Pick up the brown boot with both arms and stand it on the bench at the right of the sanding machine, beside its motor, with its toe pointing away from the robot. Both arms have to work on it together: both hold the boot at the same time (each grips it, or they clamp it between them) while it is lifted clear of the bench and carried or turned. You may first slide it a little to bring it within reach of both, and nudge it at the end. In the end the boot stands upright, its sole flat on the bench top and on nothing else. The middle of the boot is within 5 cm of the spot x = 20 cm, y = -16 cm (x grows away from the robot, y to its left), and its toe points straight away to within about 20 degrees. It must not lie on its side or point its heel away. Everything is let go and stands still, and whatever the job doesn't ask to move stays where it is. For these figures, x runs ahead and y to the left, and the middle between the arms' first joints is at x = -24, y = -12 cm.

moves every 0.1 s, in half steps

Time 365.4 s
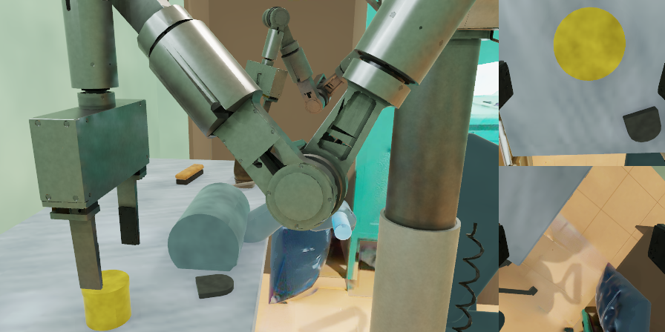C514 R505547565475597501449485585094e561533591 L461557357500600501513499599094e515530344

R501504494500496500500 L500484504
R498506486500492500500 L499468510502504502500
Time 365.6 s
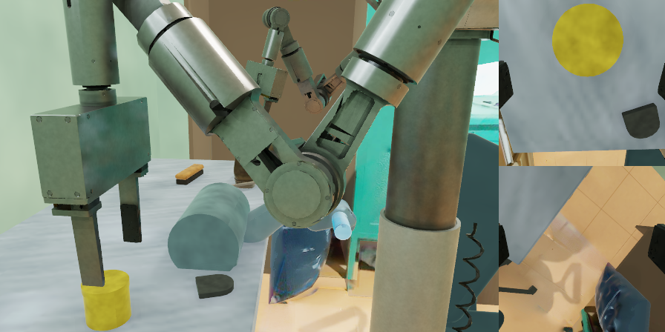C514 R505548565475597501448485584094e561533590 L461555357500600501514499599094e514530345

R501512474502486498500 L503442526504510502500
R502518462502480498500e496498504 L507422539504514502500
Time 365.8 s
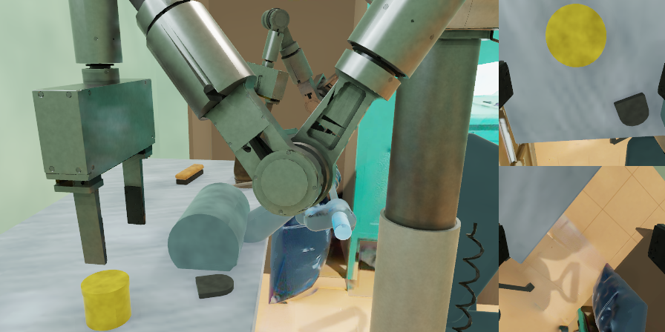C514 R506550562476597500443486581094e561533590 L463549360501600502518498598094e511527348

R502522449504472496500e495496505 L514420571508526503500
R504522445504466496500 L521428596511536505500
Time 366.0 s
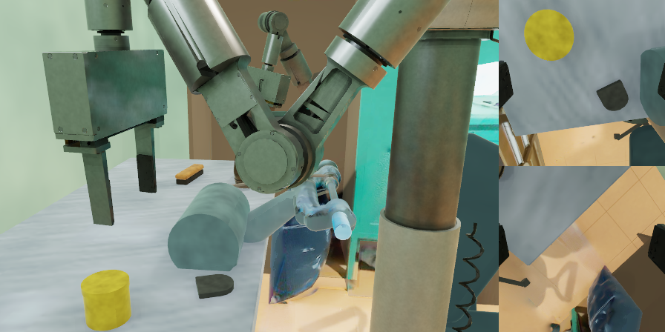C514 R507552557478598499434486574094e560533591 L465541368500600505529495596094e508523353

R503516443504468496500 L527460614513542505500e489484548
R504510447502472496500 L533488623514546502500e502498538
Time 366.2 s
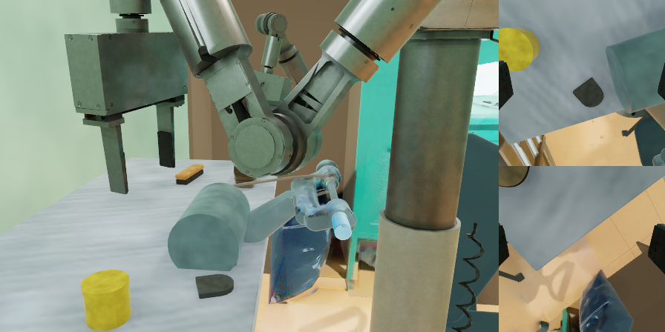C514 R507554551480598498426486566094e559533589 L468537381500600509544492589094e507522359

R501506454502474498500 L535502623512546503500
R501504460502478498500e477490497 L535504625512546503500
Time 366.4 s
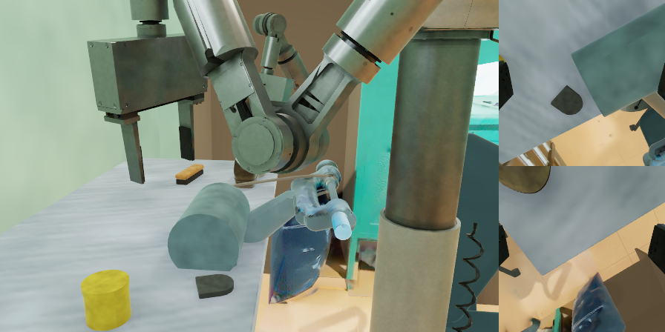C514 R508555547482598497420487558094e557533587 L472538394501599513559489580094e508522364

R502500464502480498500e476486501 L537504627514546502500
R500498468502482498500 L535502627514546502500e493492511
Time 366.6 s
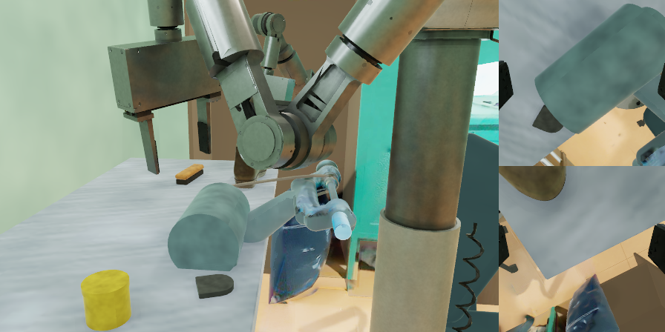C514 R508555544484599497416488553094e555532587 L476538407503598518572486567094e509522368

R498500470502484498500 L535500625512546503500e482484500
R498500470502484498500 L536500621512546503500
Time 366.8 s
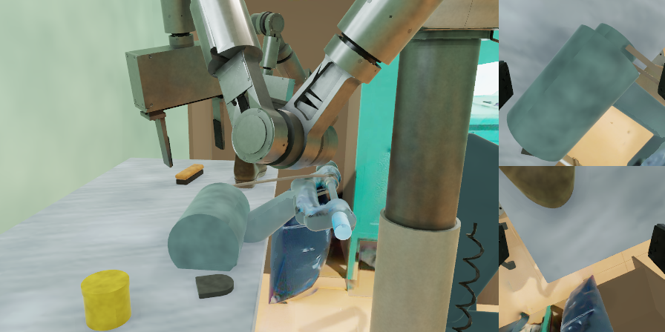C514 R508555541485599497413488548094e553531586 L480539420506598521583484553094e507521369

R501500474500486498500 L537498625514546502500
R501500474500486500500e486490502 L537498625512546501500e481470526
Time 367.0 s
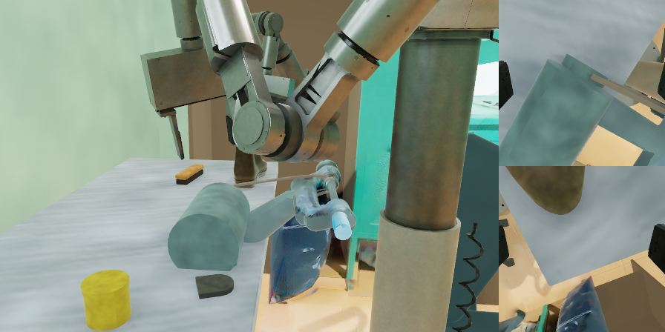C514 R509555539486599496410489543094e551531585 L484539433509597524591482537094e507519373

R501502474502486500500e484488504 L537498625512544501500e475462523
R499502476502486500500 L535498623512542503500
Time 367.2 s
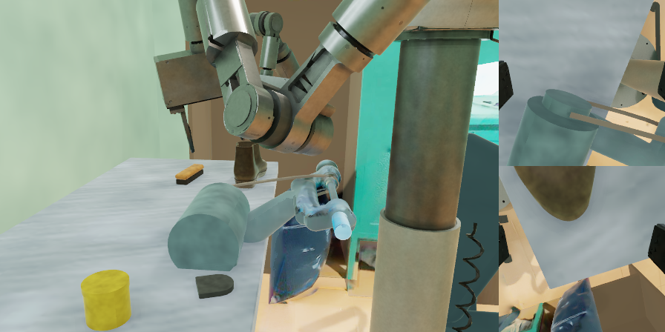C514 R509555537487599496408489538094e550530585 L487539446513596526596482520094e505515377

R499504476500486498500 L537498625512540503500
R501504474500486498500 L537500627512538501500e483450546
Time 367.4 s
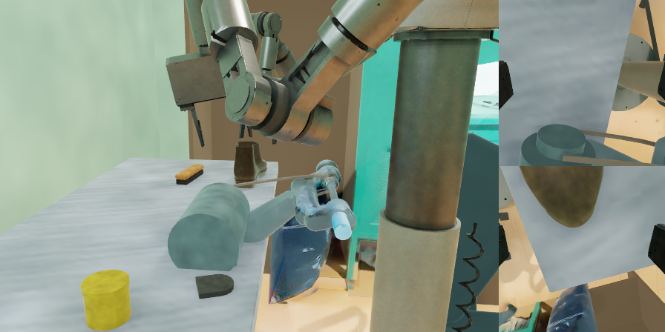C514 R509556534488599496406490534094e549529584 L492539460516595528598482504094e504511383

R501504474502488498500 L537502625510536501500e481442547
R501504474502486500500 L535502623510534501500
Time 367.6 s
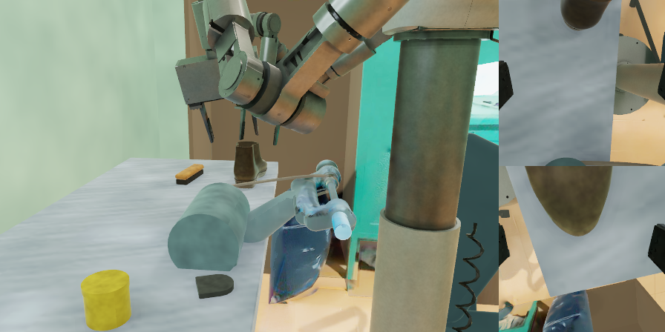C514 R509556532489599496405491529094e547529583 L495540472519594528598483490094e503506388

R501504474500486500500e486490500 L533502613508528501500
R499506478500490498500e486490502 L530502599508522501500
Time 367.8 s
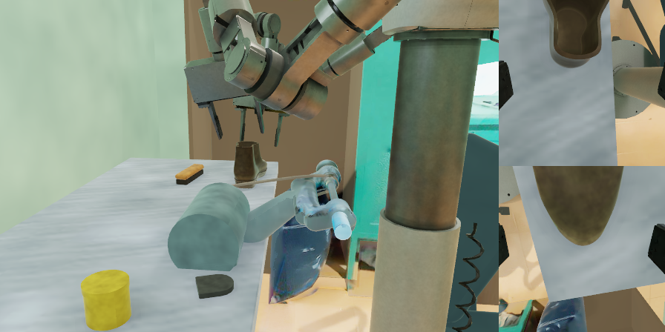C514 R510557530490599496403492525094e546528583 L499541484522593528596484479094e503500395

R498504484500492500500 L521502572506516499500e476436519
R499502488 L511500545504510500500
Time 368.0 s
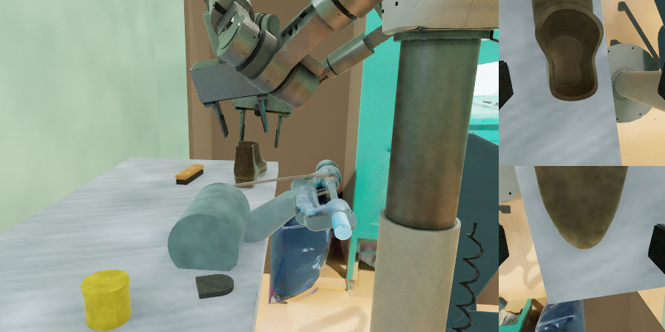C514 R510558529491599496403492523094e546528583 L501542490523593528595484474094e501494397

R499500492 L505496522
R499500494 L501496506
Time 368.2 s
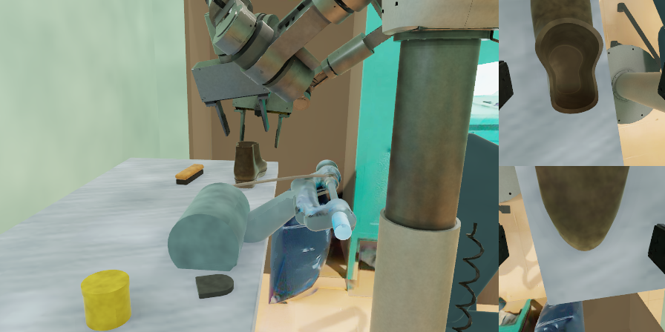C514 R510558528491599495403492523094e546528583 L501542492524593529595484472094e500492398

R500498496 L498496502
R498498496
R498500496
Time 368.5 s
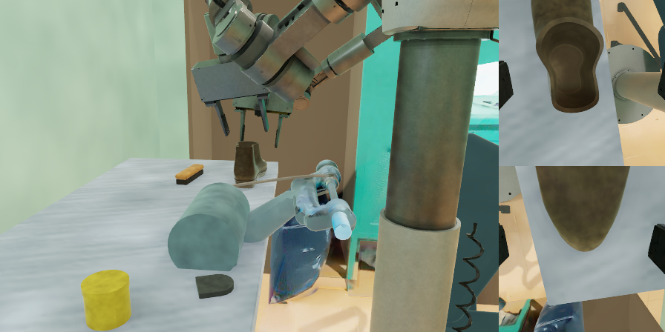C514 R510558528491599495403492522094e546528583 L501541492524593529595484472094e500492398

hold
hold
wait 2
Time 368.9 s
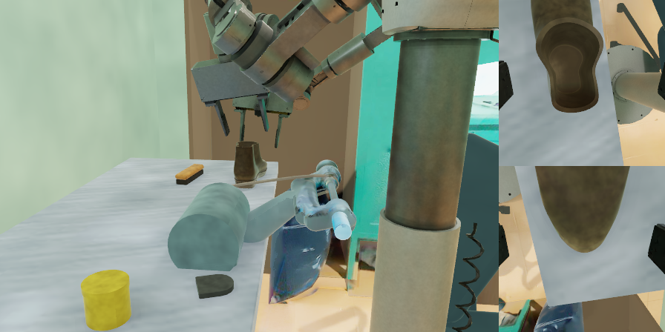C514 R510558528490599495403492522094e546528582 L501541492524593529595484472094e500491398

R497500492500498500500 L500502500498498500482
R492500485 L500506498498498500482
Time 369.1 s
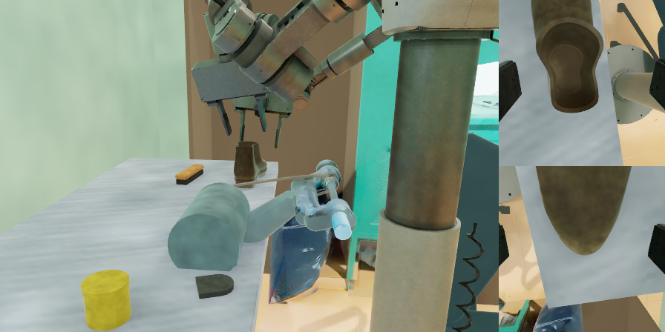C514 R509558527490599495403492521094e545528582 L501541492524593529595484473081e500491398

R482502470500496500500 L497518494496498500493
R477506458 L495530491494496501500
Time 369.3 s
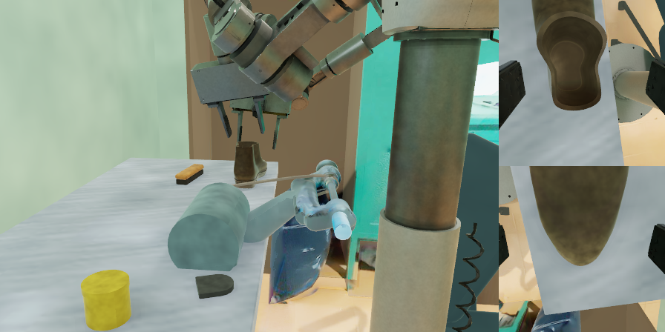C514 R507558523491599495402492520094e543528579 L501543491523593527595484474078e500492397

R485532472 L497546494
R495558489 L500560498
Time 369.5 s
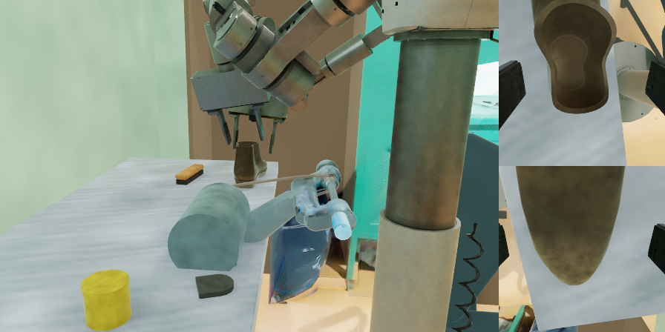C514 R505562520490599494402491520094e544529578 L500548491523594527596484475077e501494397

R502564500 L500556498e522540501
R502558502 L500544498e523534503
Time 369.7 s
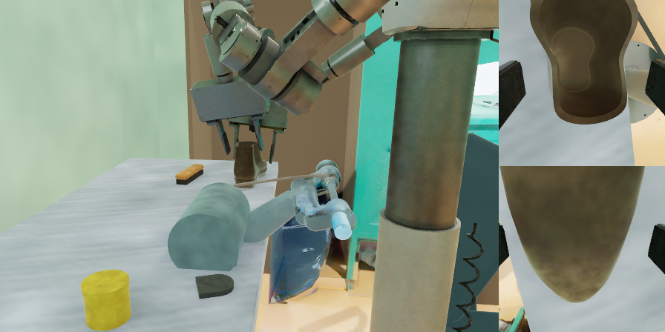C514 R505568520490599495402491520094e547531579 L500554491523594527596484475077e503498397

R500542502 L504530500
R500528502 L502520500
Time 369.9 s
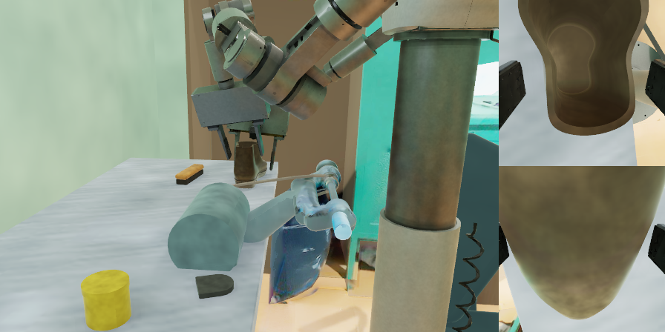C514 R506572520490599495402491520094e549533580 L500557491523594527596484475077e504500397

R500512500500498500460 L500510500498500500460
R500502500500498500460 L500502500498500500460
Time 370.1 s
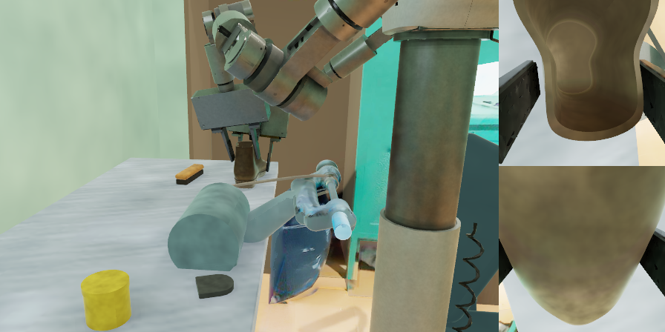C514 R506573520490599495402491519071e550533580 L500558490523594526596484475054e504500397

R500500500500500500460 L500500500500500500460
R500502500500500500460 L500500500500500500460
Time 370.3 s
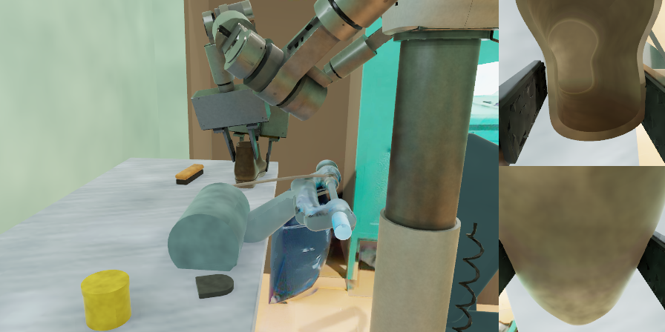C514 R506573520490599495402492519068e550533580 L500558490523594526596484475049e504500397

R500502500500500500460 L500500500500498500460
R500500500500500500460 L500500502500498500460
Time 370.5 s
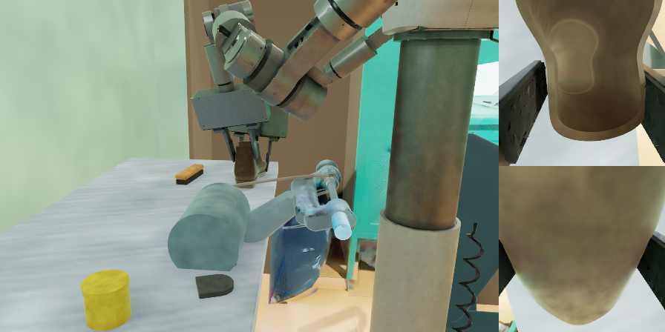C514 R506573520490599495402492519068e550533580 L500558490523594526596484475048e504500397

hold
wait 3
R500488500 L500490500
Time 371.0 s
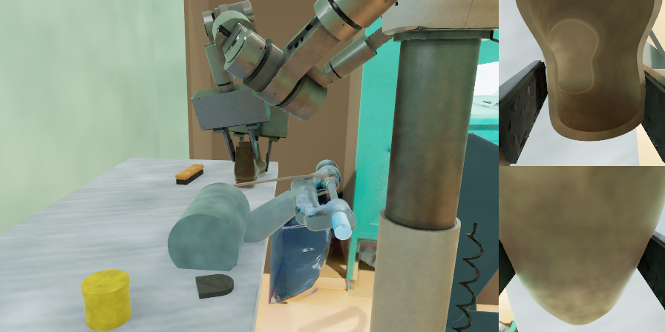C514 R506573520491599495402492519067e550533580 L500558490523594526596484476048e504500397

R500478500 L500478500
R500456500 L500456500
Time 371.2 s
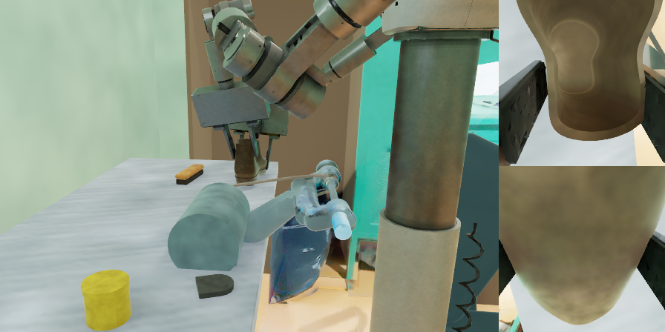C514 R506570520491599495402492519067e548532580 L500555490523594526596484476048e503498397

R500438502 L500436500
R482446486502482500490 L498446482500484500490
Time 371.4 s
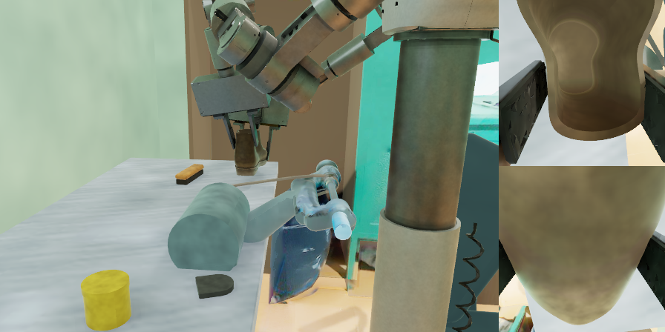C514 R505564520491599494402492517067e544529578 L500548490522594527596484479048e501495396

R464462470502464500490 L500462466500466500490
R457480463500458500490 L502482462500460502490
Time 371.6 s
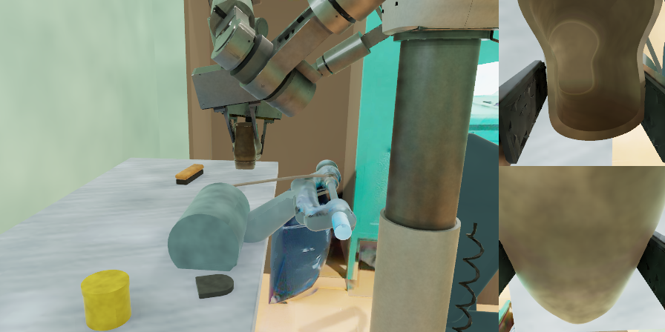C514 R501560516491599493400491503067e539525576 L500545486517594530598484493048e500498392

R457490461500456500490e466480472 L502494462500458502490e518560468
R457496459500456500490e470484465 L502500464500458500490e527564477
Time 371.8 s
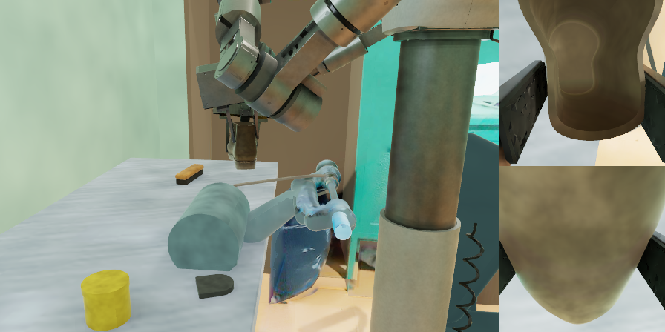C514 R496560512493599492401492486067e535523573 L501544482512594532598484510048e502504389

R457498457500456500490 L502502466500458500490
R456498455500456500490 L502502470500458500490
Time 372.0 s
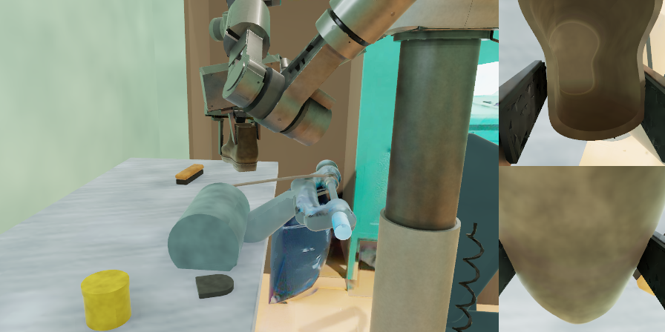C514 R492560508494599491405492470067e531521570 L501544479507594534595484526048e504509387

R456500453500456500490 L501502472500458500490
R458500453500456500490e472484451 L499502474500458500490
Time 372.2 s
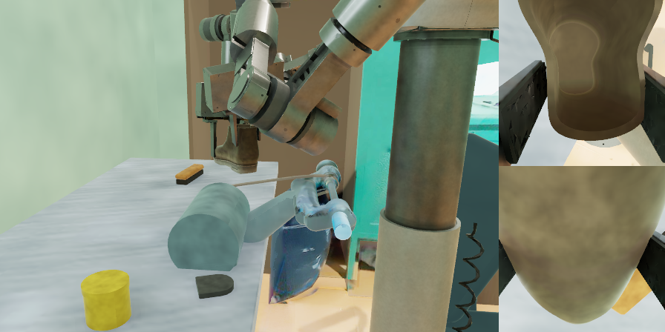C514 R487560503496599490411492455067e528518566 L501544476501594535590484541048e506513385

R458500451500456500490e477488444 L499502474500458502490e537542504
R460500448500456500490 L497502476500458502490e542542511
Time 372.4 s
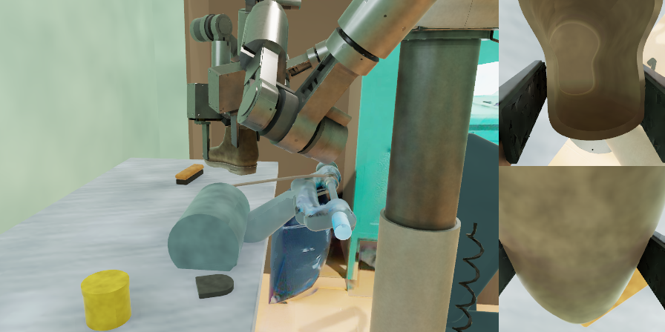C514 R482560497498599489420492441067e525516561 L500544473495594534582484556048e509517386

R462500448500454500490 L496502482500458500490
R462498448500454500490 L494502483500458500490
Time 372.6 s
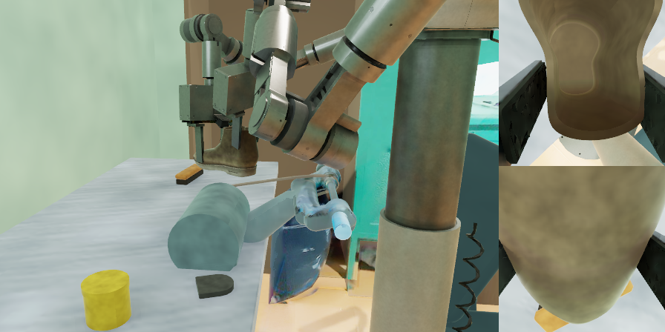C514 R478560492500599489430492429067e522513556 L500545471490594533571484568048e513520387

R462498448500454500490e480480434 L492502483500458500490
R463502446500454500490e485486425 L490504485500458500490
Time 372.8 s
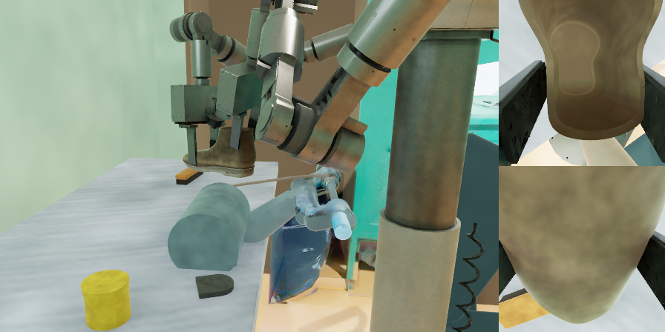C514 R474560487501599489443492418067e519510550 L498545470484594531559484579048e515521388

R467506443500454500490 L490506487500458500490
R467508443500454500490 L487510489500458502490
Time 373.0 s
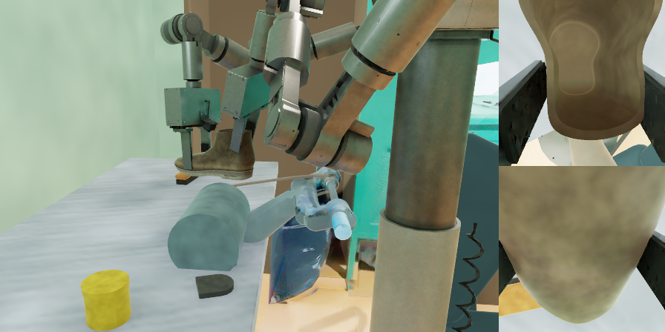C514 R470562481504599489457492410067e517507543 L497546468480594528545484588047e518523390

R467512443500456500490 L484516488498458500490
R480534464500472500490e506500447 L489536491498474500490e533526504
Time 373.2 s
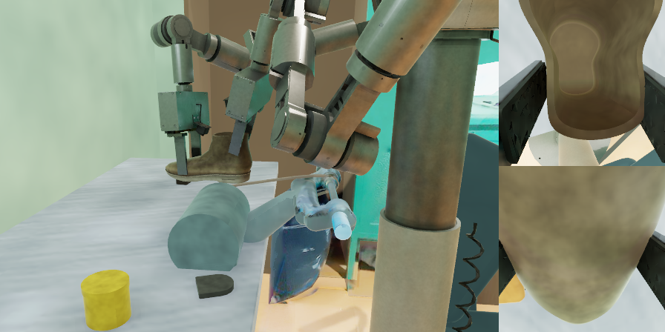C514 R467564476505599490470492405067e516505537 L496548467476594525533484593047e521525391

R492552483500488502490e520528463 L496554496500490500490e533534488
R503548494 L500546500
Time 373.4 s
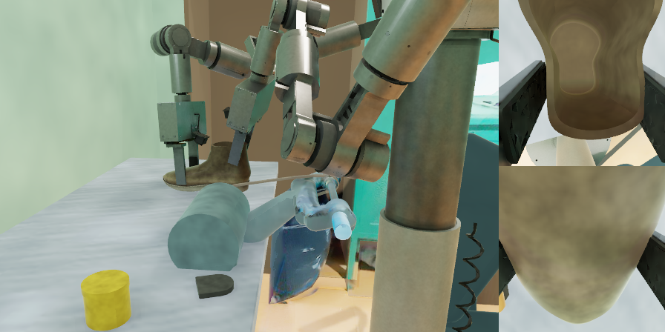C514 R467569475505599490473492404067e518507534 L496554467475594524530484594047e524528390

R502530498 L502532500
R502520500 L500520500
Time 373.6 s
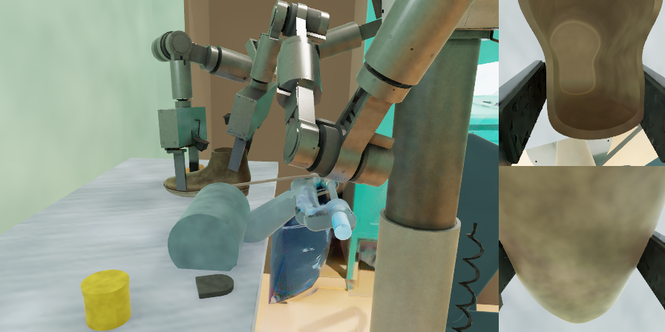C514 R467572475504599490473492404067e519508534 L495556467475594524530484594047e524529388

R502514498 L500514500
R500508500e509510487 L500508500e514510502
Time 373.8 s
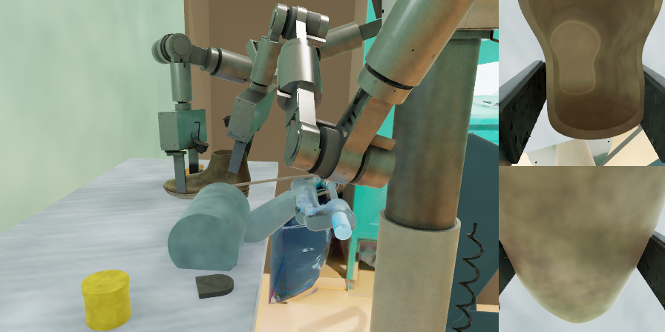C514 R466573475504599490473492404067e519509533 L495557467475594524530484594047e525530388

Re507508489 Le515508504
hold
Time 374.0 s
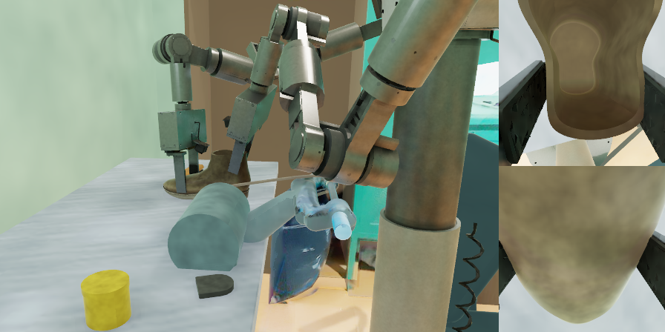C514 R466573475504599491473492404067e520510532 L495557467475594524530484594047e526531389

hold
hold
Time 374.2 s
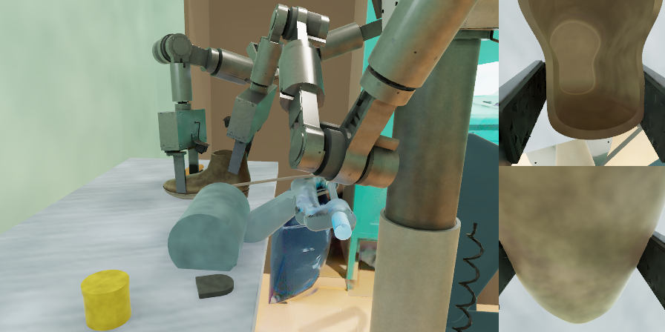C514 R466573475504599491473492404067e520510532 L495557467475594524530484594047e526531389

R500500498500498500528 L500500500500500500528
R500500498500498500528 L500500498500500500528
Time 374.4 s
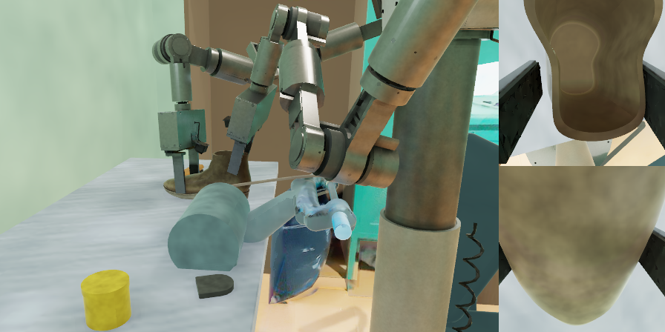C514 R466573475504599490474492404085e520510532 L495557467475594524530484594065e526531389

R502500500500500500519 L500500500500500500519
hold
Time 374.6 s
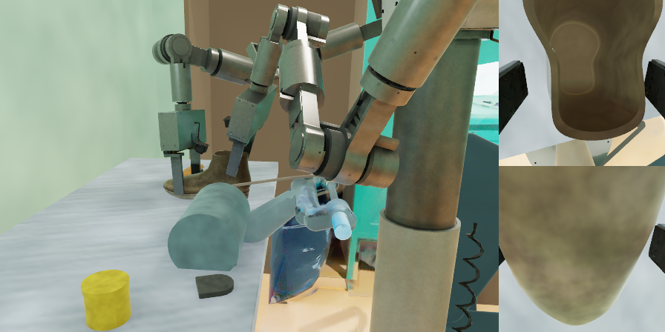C514 R467573475504599490474492404095e520510532 L495557467475594524530484594074e526531389

hold
hold
R500488500 L500490498500500500520
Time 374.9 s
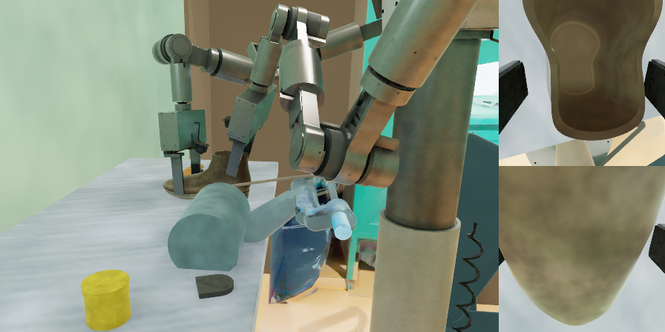C514 R467573475505599490474492404095e520510532 L496557467475594524530484594082e526531389

R500476500 L500480498500500500520
R500454500 L500458500500500500506
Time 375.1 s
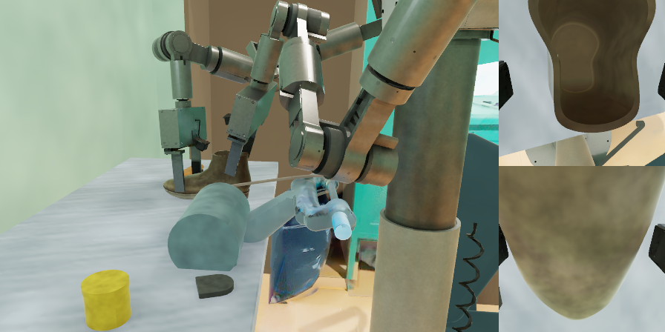C514 R467570475505599491474492404095e519509532 L496555467475594524530484594094e526529390

R500434500 L500440502
R501422522e490484503 L488428481
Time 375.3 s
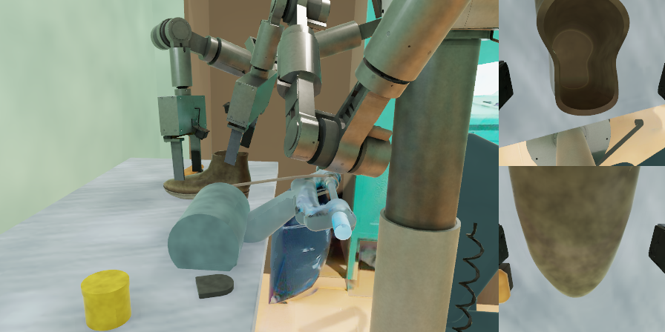C514 R467562475505599491474492404095e518506533 L495548466475594524530484594094e524527392

R503420544e494490517 L475424459
R507442558 L470446447
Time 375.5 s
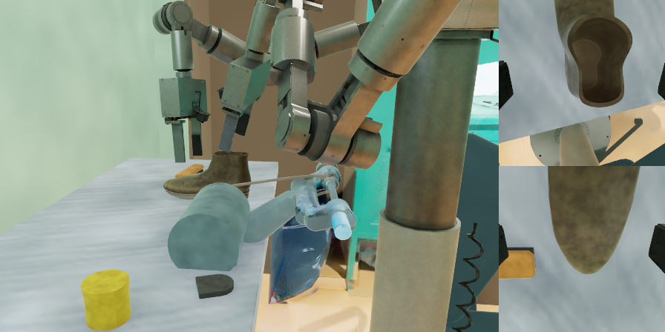C514 R467554481504599491474492404095e517505535 L492540461475594524530484594094e521524392

R507460564 L467466443
R504476550 L475482455
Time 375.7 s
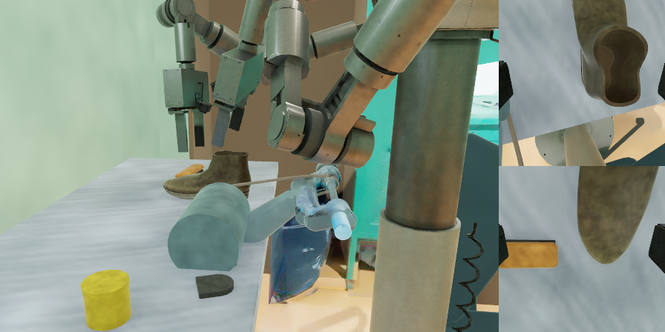C514 R468551487504599491474492404095e517505539 L489538456475594524530484594094e518523390

R502488532e507510507 L482488470e470490469
R502494514e507510495 L492494487e477492479
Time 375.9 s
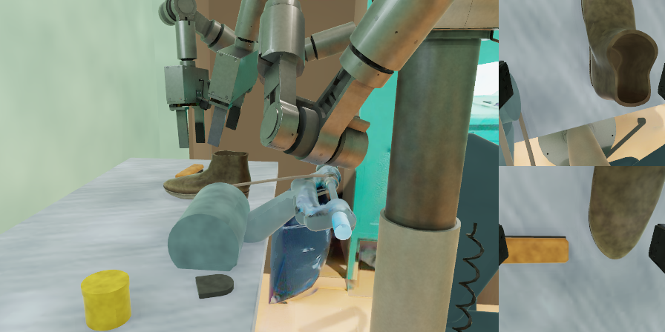C514 R468550490504599491474492404095e517506540 L488536453475594524530484594094e516522388

L496498496
hold
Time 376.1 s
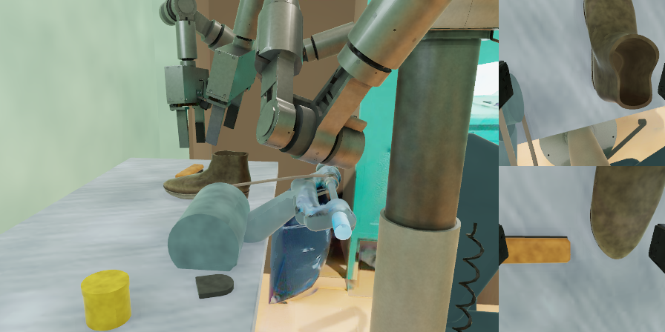C514 R468550490504599491474492404095e517507540 L487536453475594524530484594094e515522387

hold
hold
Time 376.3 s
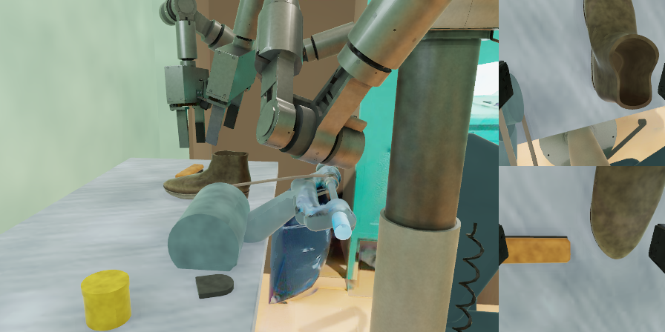C514 R468550490504599491474492404095e517507540 L487536453475594524530484594094e515522387

hold
hold
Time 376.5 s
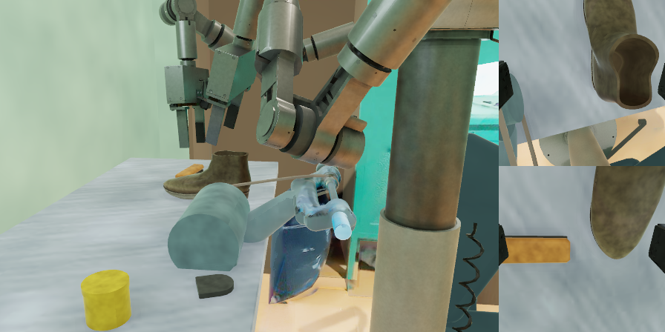C514 R468549490504599491474492404095e517507540 L487536453475594524530484594094e515522387

hold
hold
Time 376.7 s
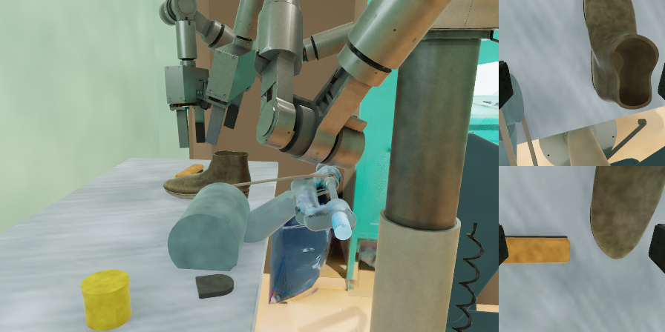C514 R468549490504599491474492404095e517507540 L487536453475594524530484594094e515522387

hold
hold
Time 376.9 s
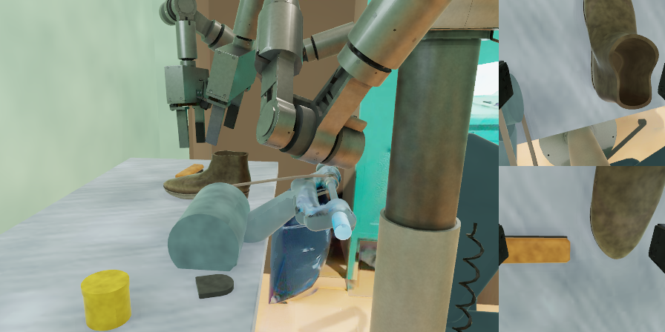C514 R468549490504599491474492404095e517507540 L487536453475594524530484594094e515522387

hold
hold
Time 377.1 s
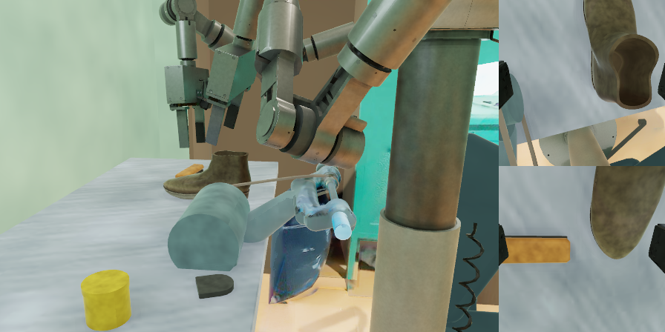C514 R468549490504599491474492404095e517507540 L487536453475594524530484594094e515522387

done
